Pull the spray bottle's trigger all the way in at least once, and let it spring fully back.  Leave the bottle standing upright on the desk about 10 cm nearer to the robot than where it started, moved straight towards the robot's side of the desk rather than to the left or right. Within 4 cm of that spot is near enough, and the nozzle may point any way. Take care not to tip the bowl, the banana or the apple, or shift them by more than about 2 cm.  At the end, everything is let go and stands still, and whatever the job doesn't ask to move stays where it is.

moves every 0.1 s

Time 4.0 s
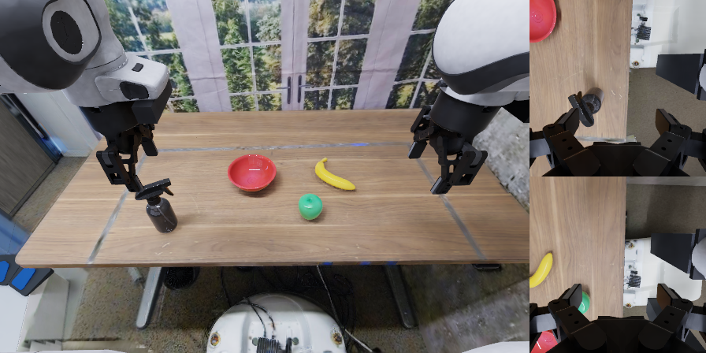C546 R572579329501600498501498400085e570493212 L444577332499600501501501400085e445493213

L496504509496505494500
L492508518493509489500
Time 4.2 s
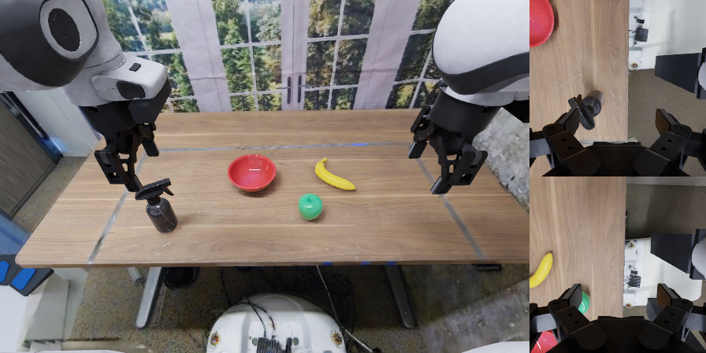C546 R572579329501600498501498400085e570493212 L443578333504600498496498400085e444491217

L487511525491510486500
L489509524491511486500
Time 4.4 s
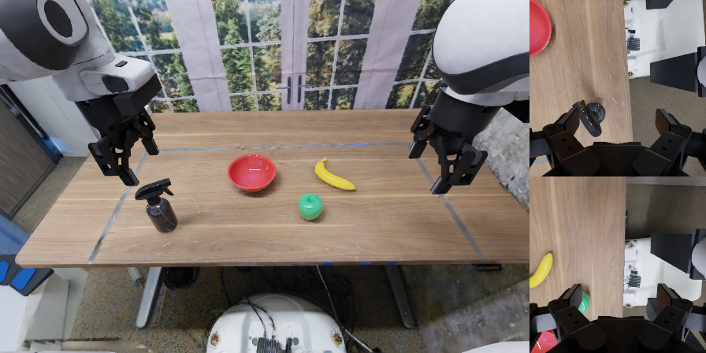C546 R572579329501600498501498400085e570493212 L440581339513599491488492401085e442487229

L493507521491511486500
L490508522491511486500
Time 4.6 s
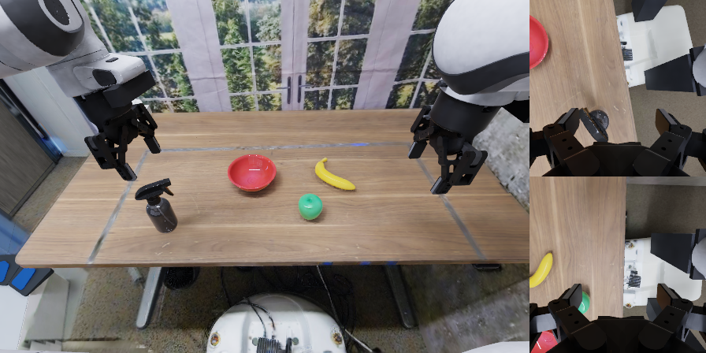C546 R572579329501600498501498400085e570493212 L438583342522596483479487403085e440486240

L490510523491511487500
L491510522492511486500
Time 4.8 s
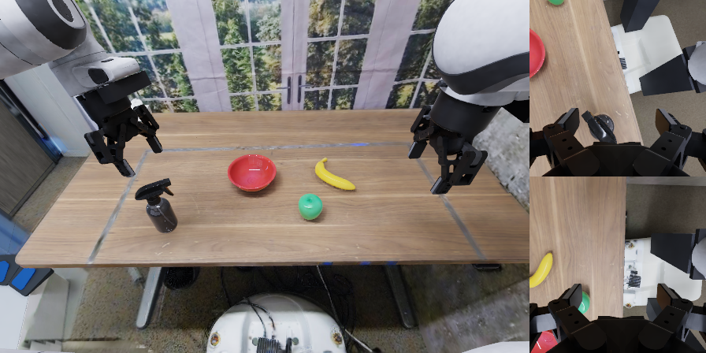C546 R572579329501600498501498400085e570493212 L436585347529592474469484406085e440486252

L490509522492511486500
L489510521491510486500
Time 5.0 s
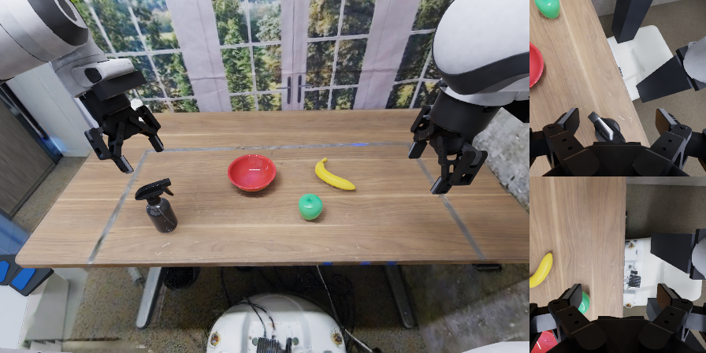C546 R572579329501600498501498400085e570493212 L435587350535588469462483409085e440487262

L489512522491510487500
L490512522491511487500
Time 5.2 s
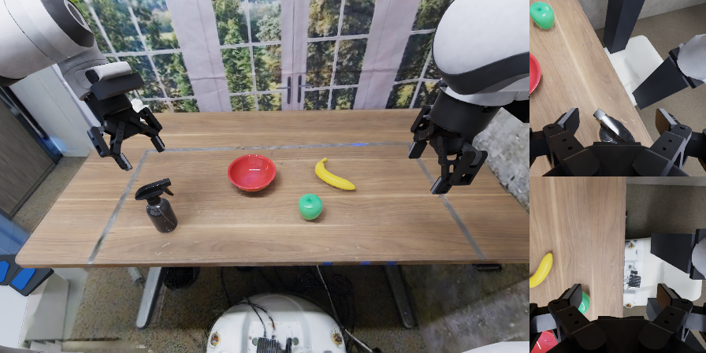C546 R572579329501600498501498400085e570493212 L432591355541581458451480415085e439492278

L490512520491511487500
L489512520491511486500
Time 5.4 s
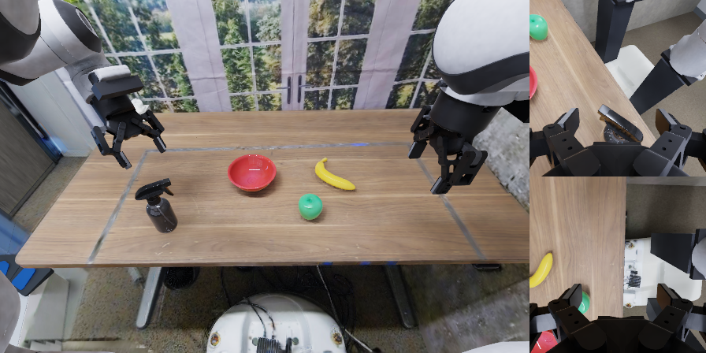C546 R572579329501600498501498400085e570493212 L430594359545573449442480421085e438498290

L490514519492511486500
L490515518492510487500
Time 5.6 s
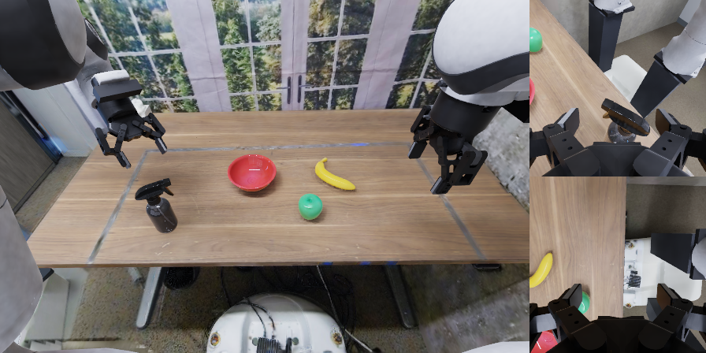C546 R572579329501600498501498400085e570493212 L428597362547565441434482427085e436506301

L491517517492510487500
L491518515491511486500
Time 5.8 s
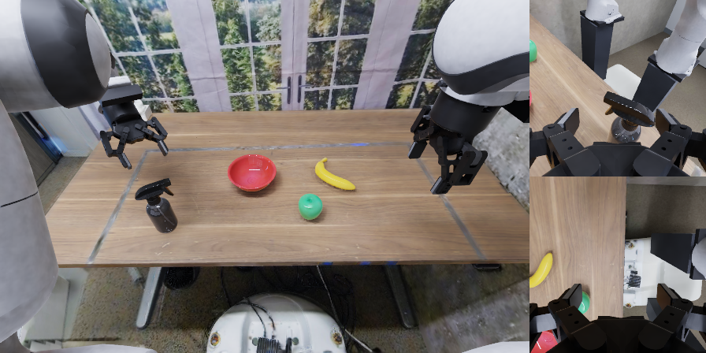C546 R572579329501600498501498400085e570493212 L427601365549557434427484433085e433516310

L492521512491511487500
L493522509491511487500
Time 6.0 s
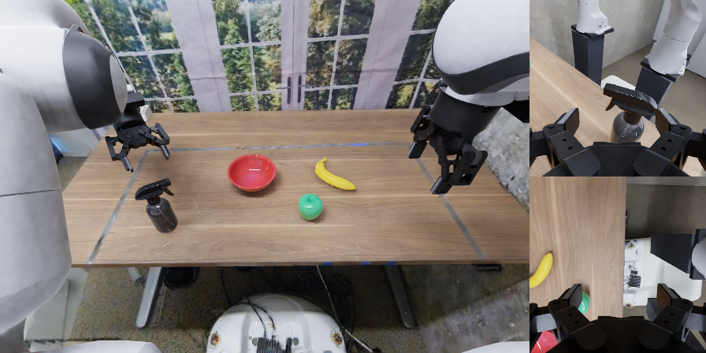C546 R572579329501600498501498400085e570493212 L425606366548547426421487440085e430527317

L496511505495507493500
L497510502496506494500
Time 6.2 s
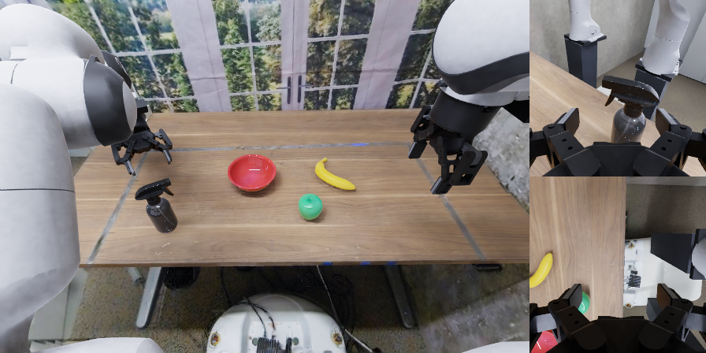C546 R572579329501600498501498400085e570493212 L425609367547542422417490445085e428536321

L499509498496507493500
L499516497494507492500
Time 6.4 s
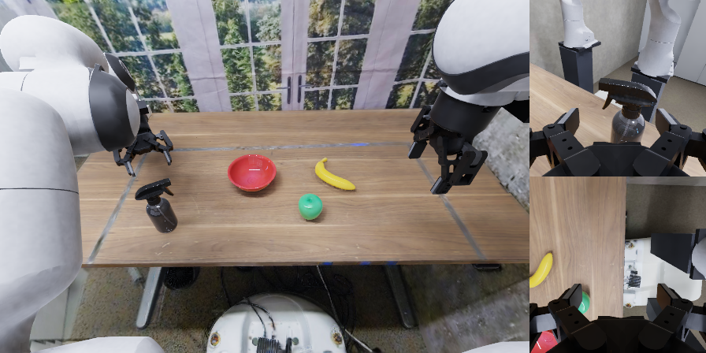C546 R572579329501600498501498400085e570493212 L425611366545536418414492449085e427541322

L499514500497504495500
L498504499498503496500
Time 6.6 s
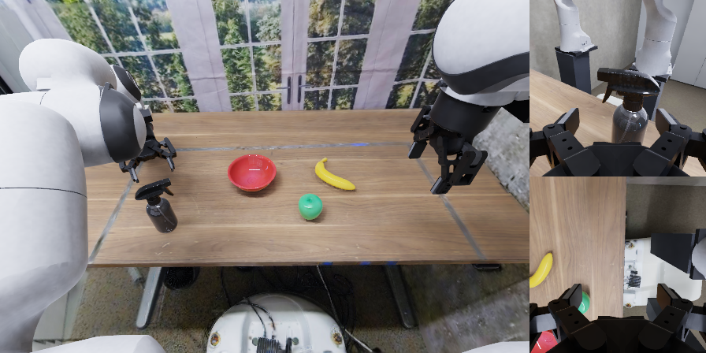C546 R572579329501600498501498400085e570493212 L425614366544533417413495451085e426547324

L498499497498503496500
L500506496497504496500
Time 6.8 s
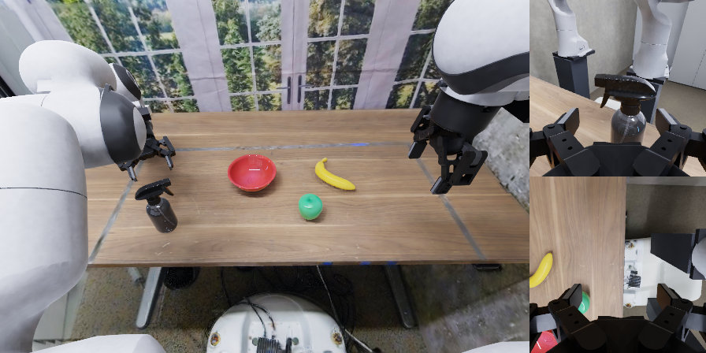C546 R572579329501600498501498400085e570493212 L425614365543530415412496454085e426548324

L501511497498503496500
L500506498498503497500
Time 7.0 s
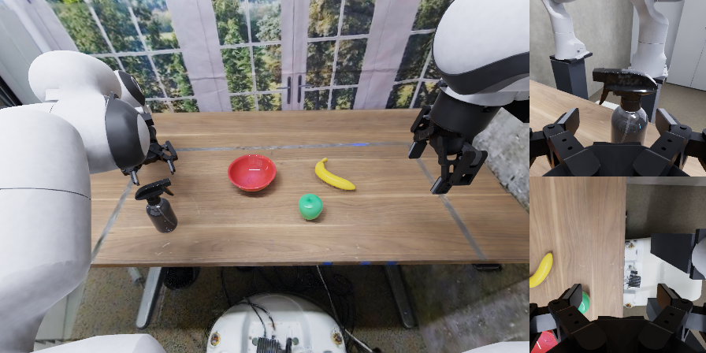C546 R572579329501600498501498400085e570493212 L425616365542527414410498455085e425552325

L499503498498503497500
L499505497498503497500
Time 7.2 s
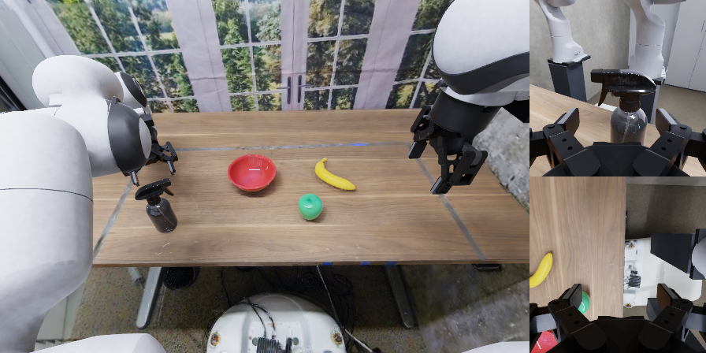C546 R572579329501600498501498400085e570493212 L425617364541525412410499457085e425554325

L500505498
hold
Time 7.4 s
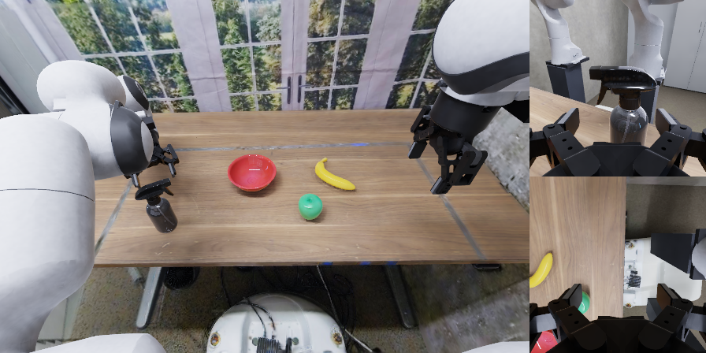C546 R572579329501600498501498400085e570493212 L425618364541524412409500458085e425555326

L499498501
hold
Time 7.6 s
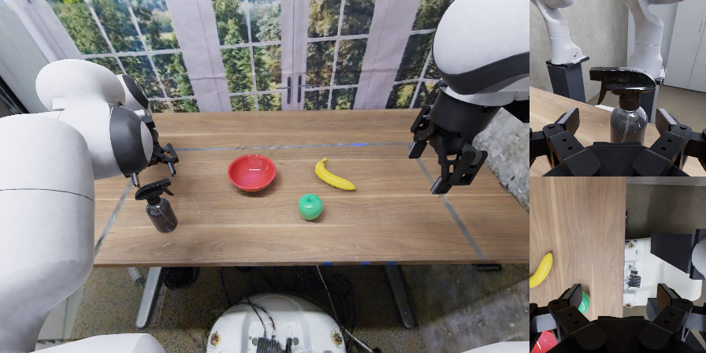C546 R572579329501600498501498400085e570493212 L425617364541524412409500458085e425555326

hold
hold
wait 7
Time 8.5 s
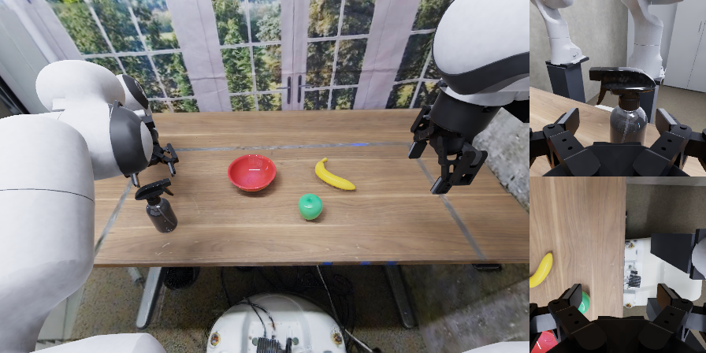C546 R572579329501600498501498400085e570493212 L425618364541524412409500458085e425555326

L504502490
L508504481
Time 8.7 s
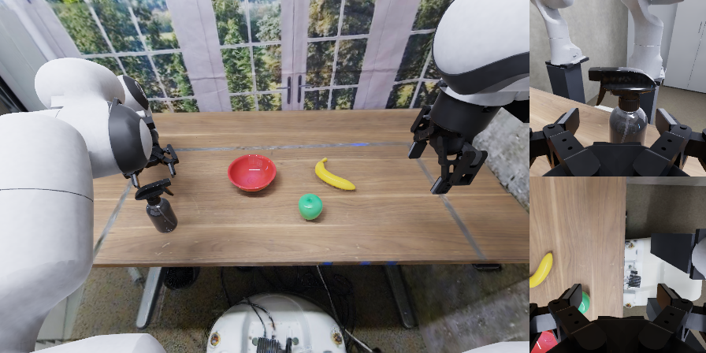C546 R572579329501600498501498400085e570493212 L426618362541524412409500458085e426552325

L507504484
L506503487
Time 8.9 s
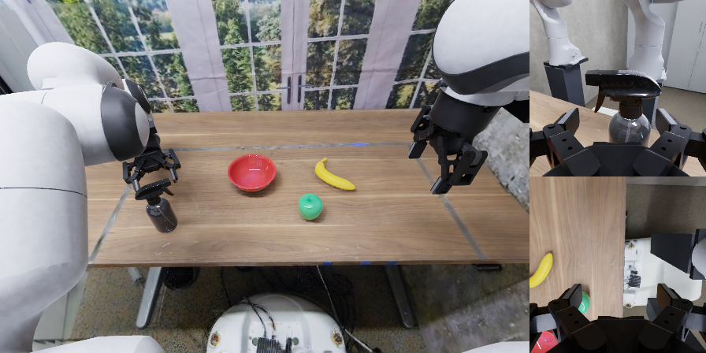C546 R572579329501600498501498400085e570493212 L427619359540524412409500458085e428546324

L504504488
L505505484
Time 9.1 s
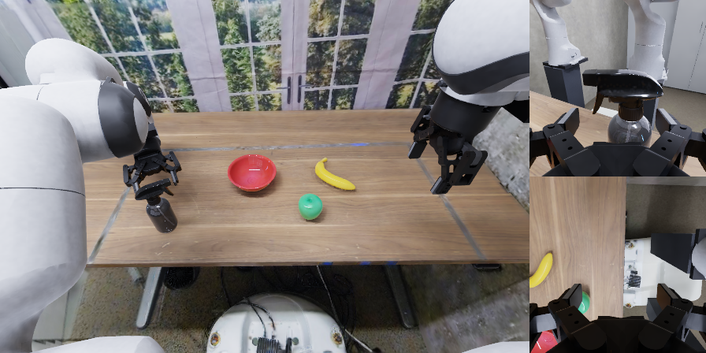C546 R572579329501600498501498400085e570493212 L428620356541524412409500458085e428543324

L504502490
L503501493
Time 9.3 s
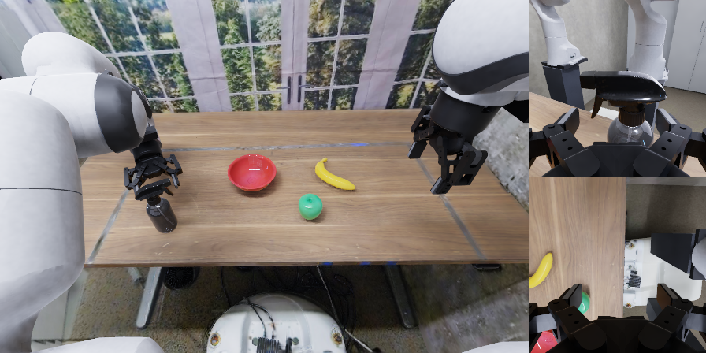C546 R572579329501600498501498400085e570493212 L429620354541524412409500458085e429540323

L502502493
L503503491
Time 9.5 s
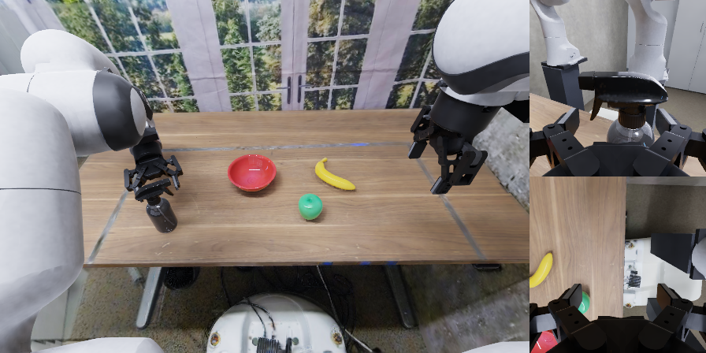C546 R572579329501600498501498400085e570493212 L430620353541524412409500458085e429539322

L502502493
L501501496500500500485
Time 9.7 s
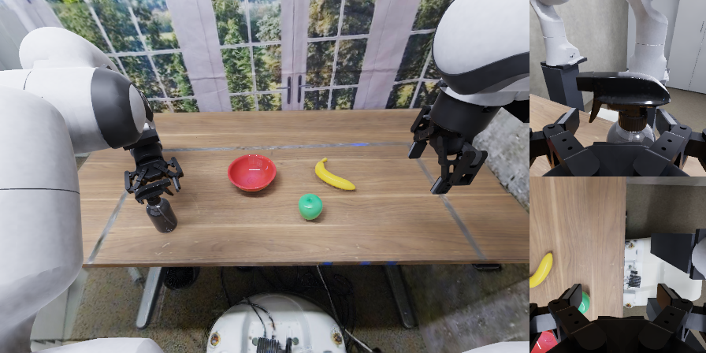C546 R572579329501600498501498400085e570493212 L430621352541524412409500458083e430538322

L500500497500500500485
L498500497500500500477
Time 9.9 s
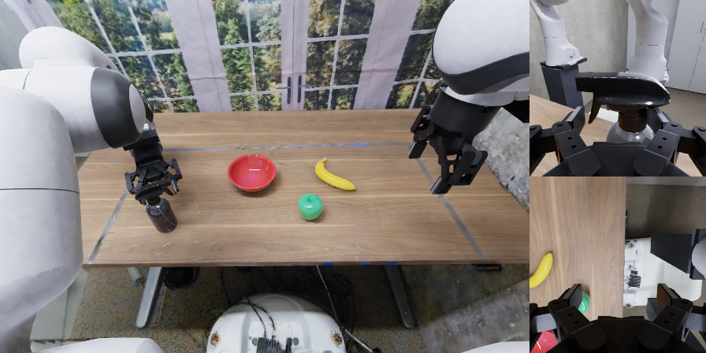C546 R572579329501600498501498400085e570493212 L430621352540523412409500458071e430538322

L496500496501500500486
L495500497501500500468
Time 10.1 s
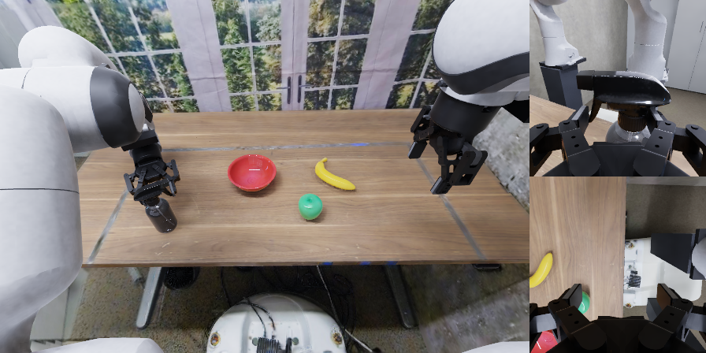C546 R572579329501600498501498400085e570493212 L429621351540524412409500458060e429538322

L497500498500500500474
L499501499500500500482
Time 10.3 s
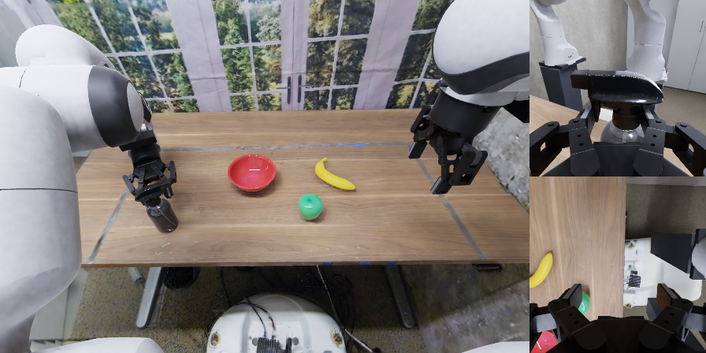C546 R572579329501600498501498400085e570493212 L429621351540524412409500458050e429537322

L500501499500500500488
L500501499500500500488
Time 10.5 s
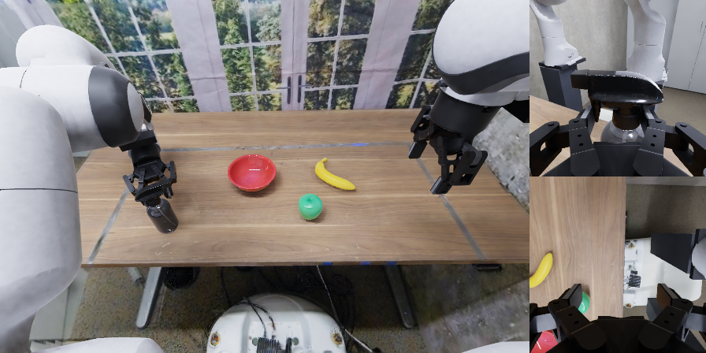C546 R572579329501600498501498400085e570493212 L429621351540524412409500458050e429537322

L500501499500500500488
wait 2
L500495498
L500490497
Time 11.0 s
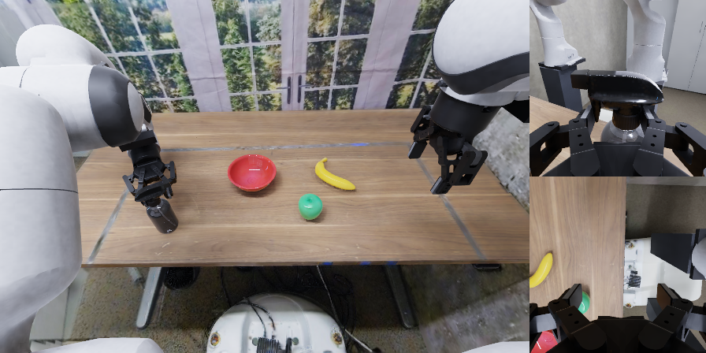C546 R572579329501600498501498400085e570493212 L429620350540524412409500458050e430536321

L500487490
L500488483
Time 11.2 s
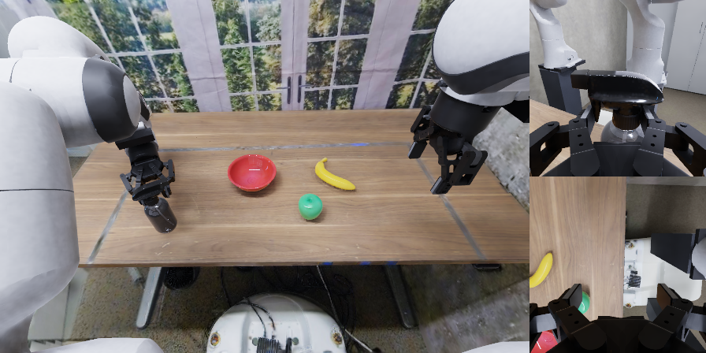C546 R572579329501600498501498400085e570493212 L429617348540524412409500458050e430533320

L500495474
L500499472500500501490
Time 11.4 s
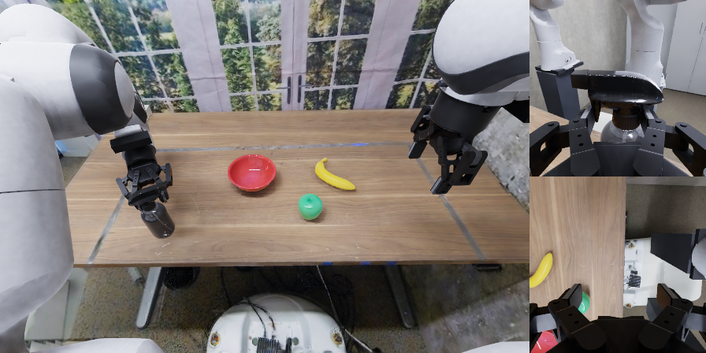C546 R572579329501600498501498400085e570493212 L429616344540524412409500458050e430529318

L500500479
L501500485
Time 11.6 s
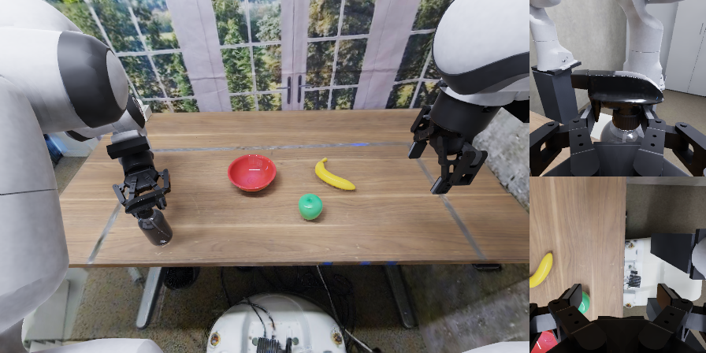C546 R572579329501600498501498400085e570493212 L429617339540524412409499458050e431525316

L501502487
L500503486
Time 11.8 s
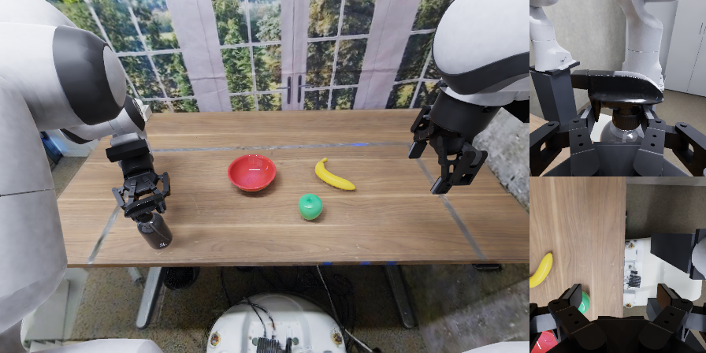C546 R572579329501600498501498400085e570493212 L429618336540524412409499458050e431523315

L500502488499500501490
L500500493
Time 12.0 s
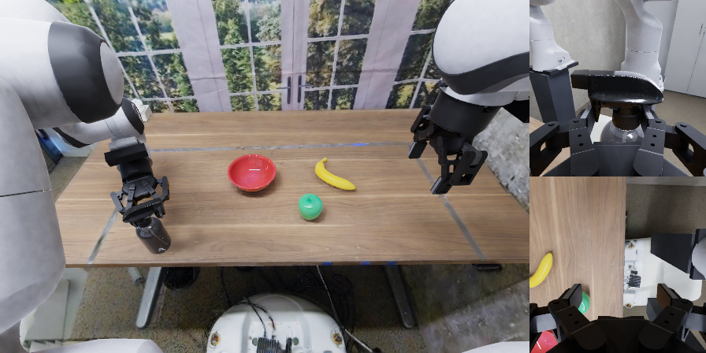C546 R572579329501600498501498400085e570493212 L429618334540523411409498458050e431522314

L501502495
L500503495
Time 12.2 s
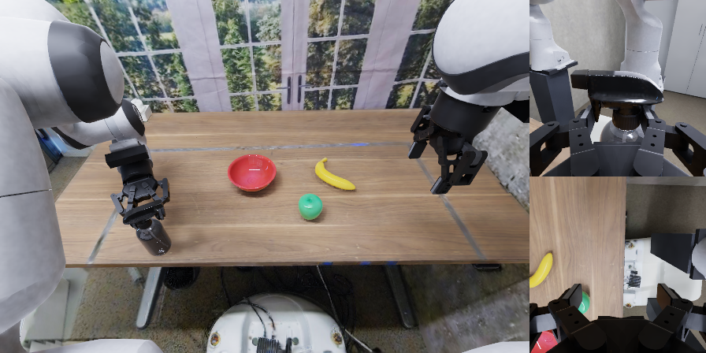C546 R572579329501600498501498400085e570493212 L429619333540523411409498459050e431522314

L500503494
L500502496
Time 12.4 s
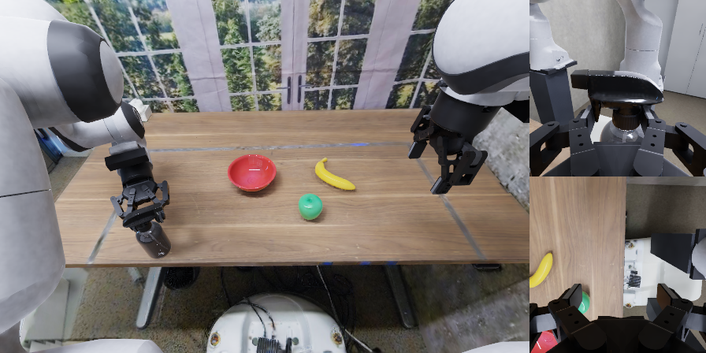C546 R572579329501600498501498400085e570493212 L429620332540523411409498459050e431522314

L500501498
L500501500
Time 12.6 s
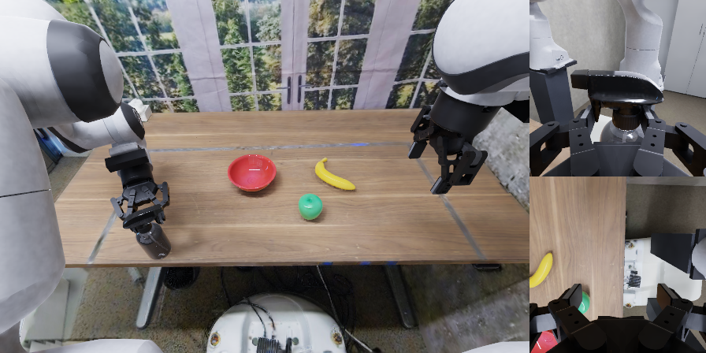C546 R572579329501600498501498400085e570493212 L429621331540523411409498459050e431522314

hold
hold
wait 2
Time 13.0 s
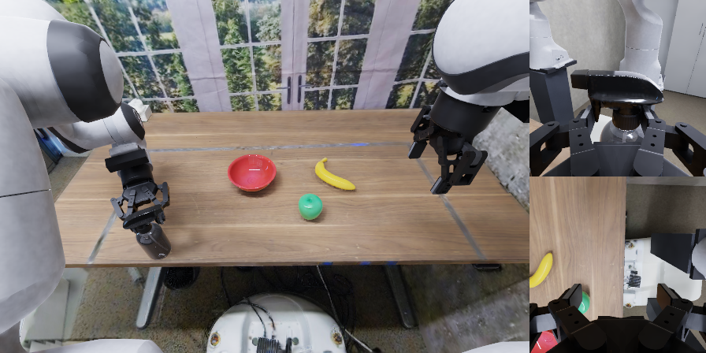C546 R572579329501600498501498400085e570493212 L429621331540523411409498459050e431522314

L502500501500500500514
L504500502
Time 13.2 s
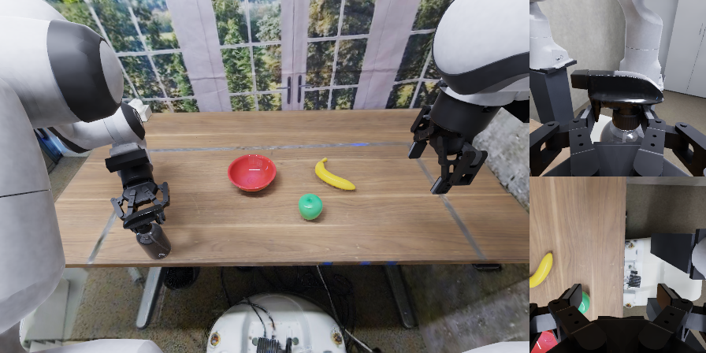C546 R572579329501600498501498400085e570493212 L429621331540523411409498459054e431522314

L504500503500500500514
L504500503500499500506
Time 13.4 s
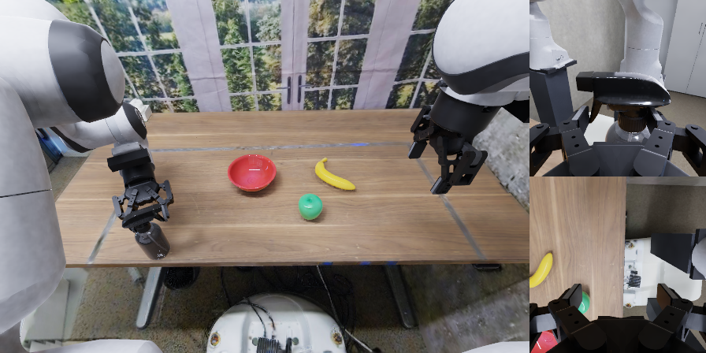C546 R572579329501600498501498400085e570493212 L430621332539524411409498459064e432522314

L501500502500499500521
L501499502500499500521
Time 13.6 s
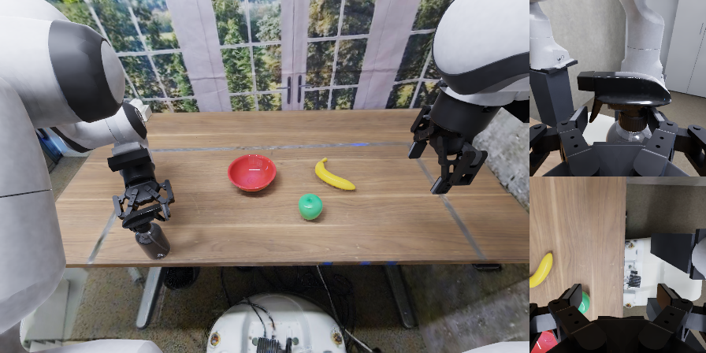C546 R572579329501600498501498400085e570493212 L430621332540524411409498459071e432522314

L500499503500500500518
L499499504500500500510
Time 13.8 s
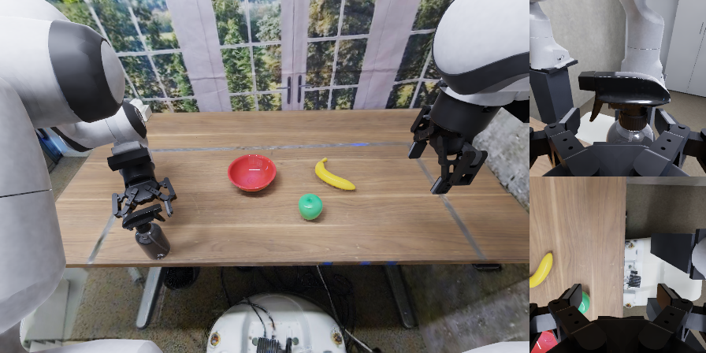C546 R572579329501600498501498400085e570493212 L430620332540524411409498459084e432522314

L495497513
L490494521
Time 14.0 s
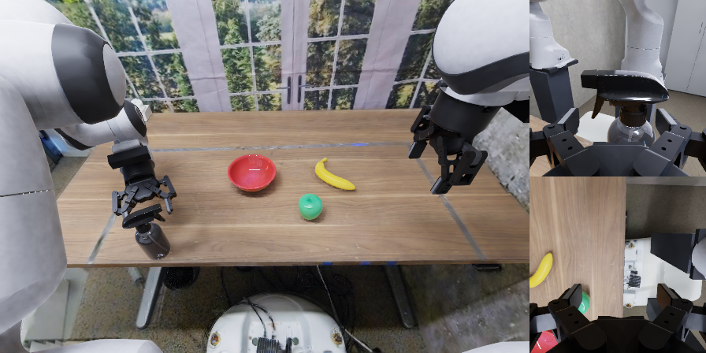C546 R572579329501600498501498400085e570493212 L429620335540524411409498459085e431524315

L487489527
L488488525
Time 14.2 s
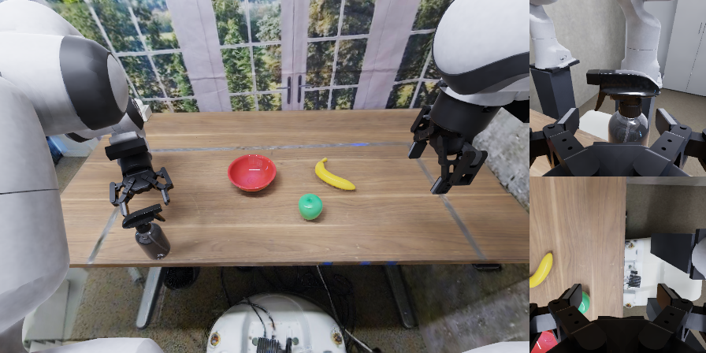C546 R572579329501600498501498400085e570493212 L426618341540524412409498459085e430527317

L491490521
L496495511
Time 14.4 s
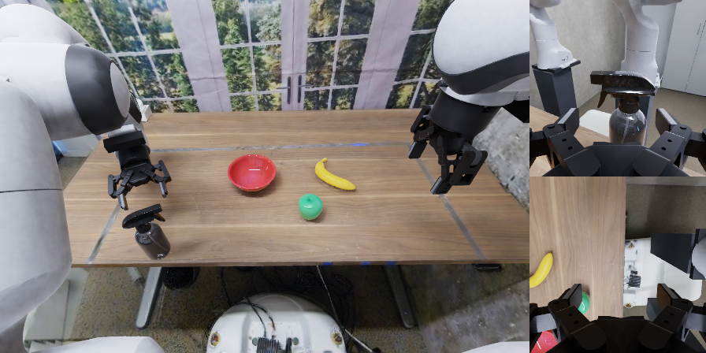C546 R572579329501600498501498400085e570493212 L425616344540524411409498459085e429530318

L494487513
L491476519
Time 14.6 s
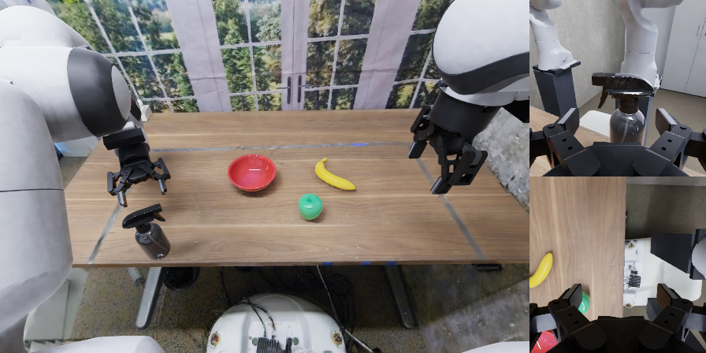C546 R572579329501600498501498400085e570493212 L424615345540523411409498459085e428531319

L492479517
L497493506
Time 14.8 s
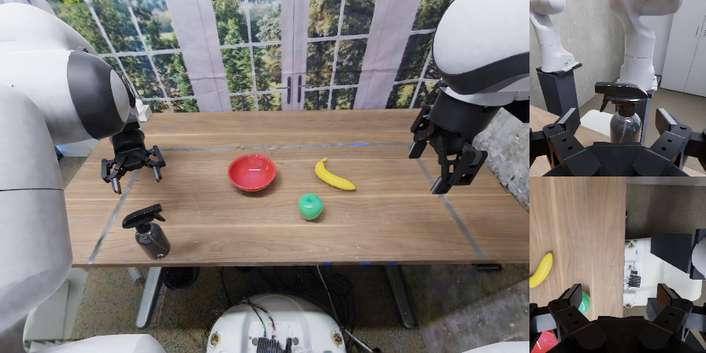C546 R572579329501600498501498400085e570493212 L422609350540524412409498459085e427532319

L502505498
L501504499
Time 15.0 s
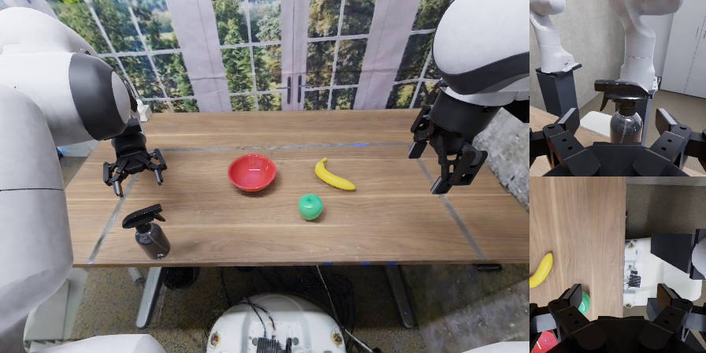C546 R572579329501600498501498400085e570493212 L422610349540523411409498459085e427533319

L500498501
L500498501
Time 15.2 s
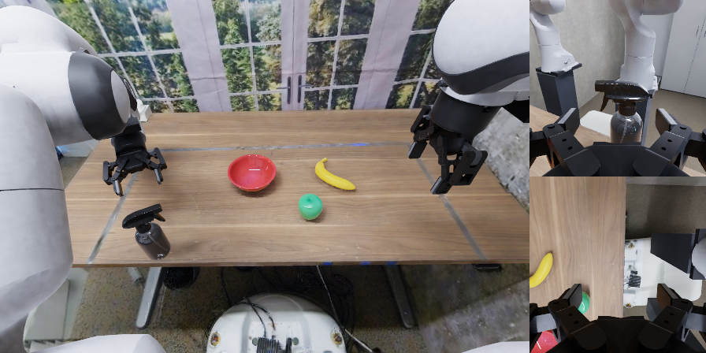C546 R572579329501600498501498400085e570493212 L422610350540524411409498459085e427533319

hold
hold
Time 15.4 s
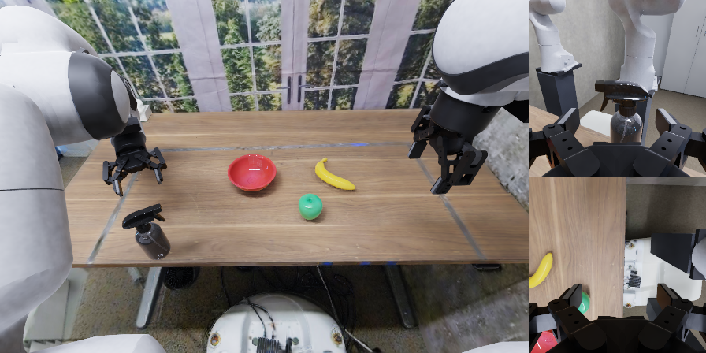C546 R572579329501600498501498400085e570493212 L422610350540524411409498459085e427533319

hold
hold
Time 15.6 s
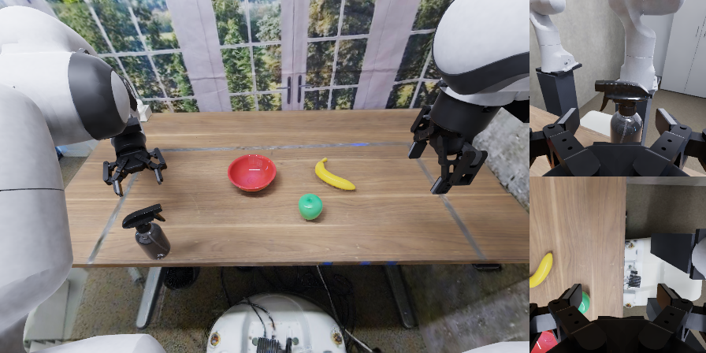C546 R572579329501600498501498400085e570493212 L422610350540524411409498459085e427533319

hold
hold
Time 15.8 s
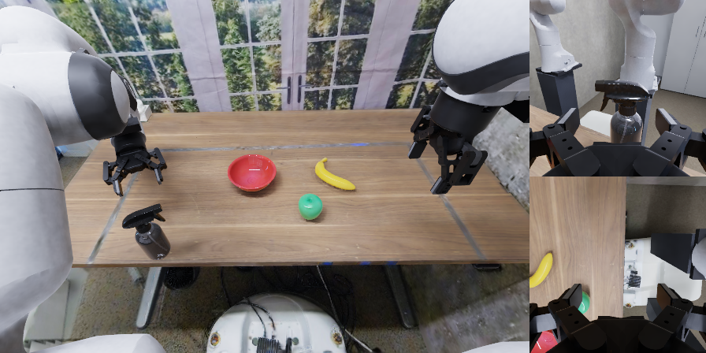C546 R572579329501600498501498400085e570493212 L422610350540524411409498459085e427533319

hold
hold
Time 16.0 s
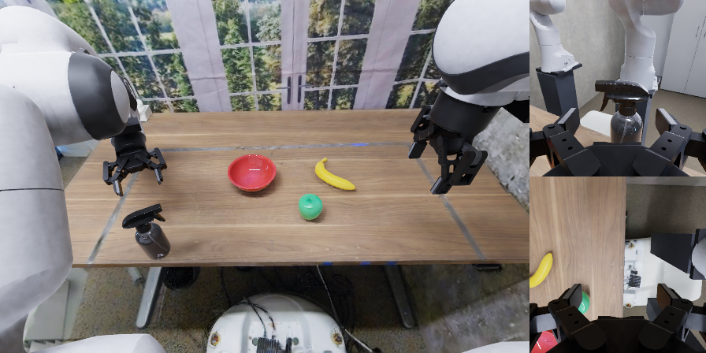C546 R572579329501600498501498400085e570493212 L422610350540524411409498459085e427533319

hold
hold
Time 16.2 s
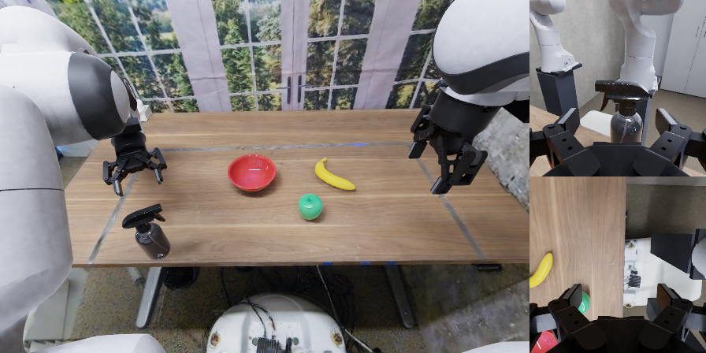C546 R572579329501600498501498400085e570493212 L422610350540524411409498459085e427533319

hold
hold
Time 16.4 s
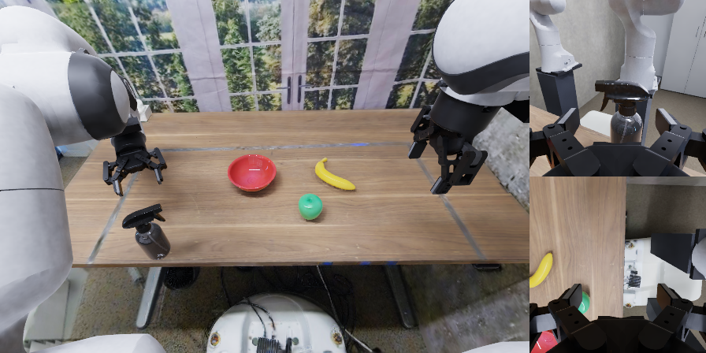C546 R572579329501600498501498400085e570493212 L422610350540524411409498459085e427533319

hold
hold
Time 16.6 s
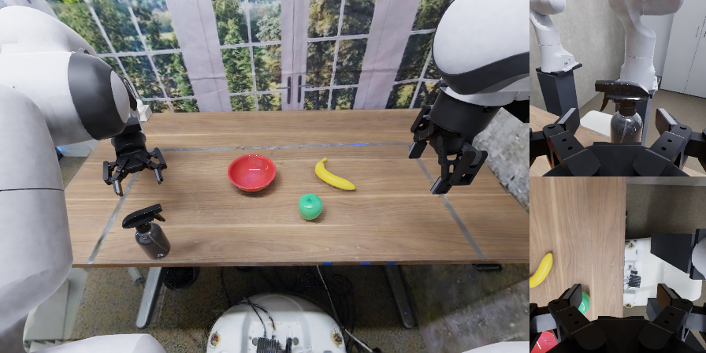C546 R572579329501600498501498400085e570493212 L422610350540524411409498459085e427533319

done
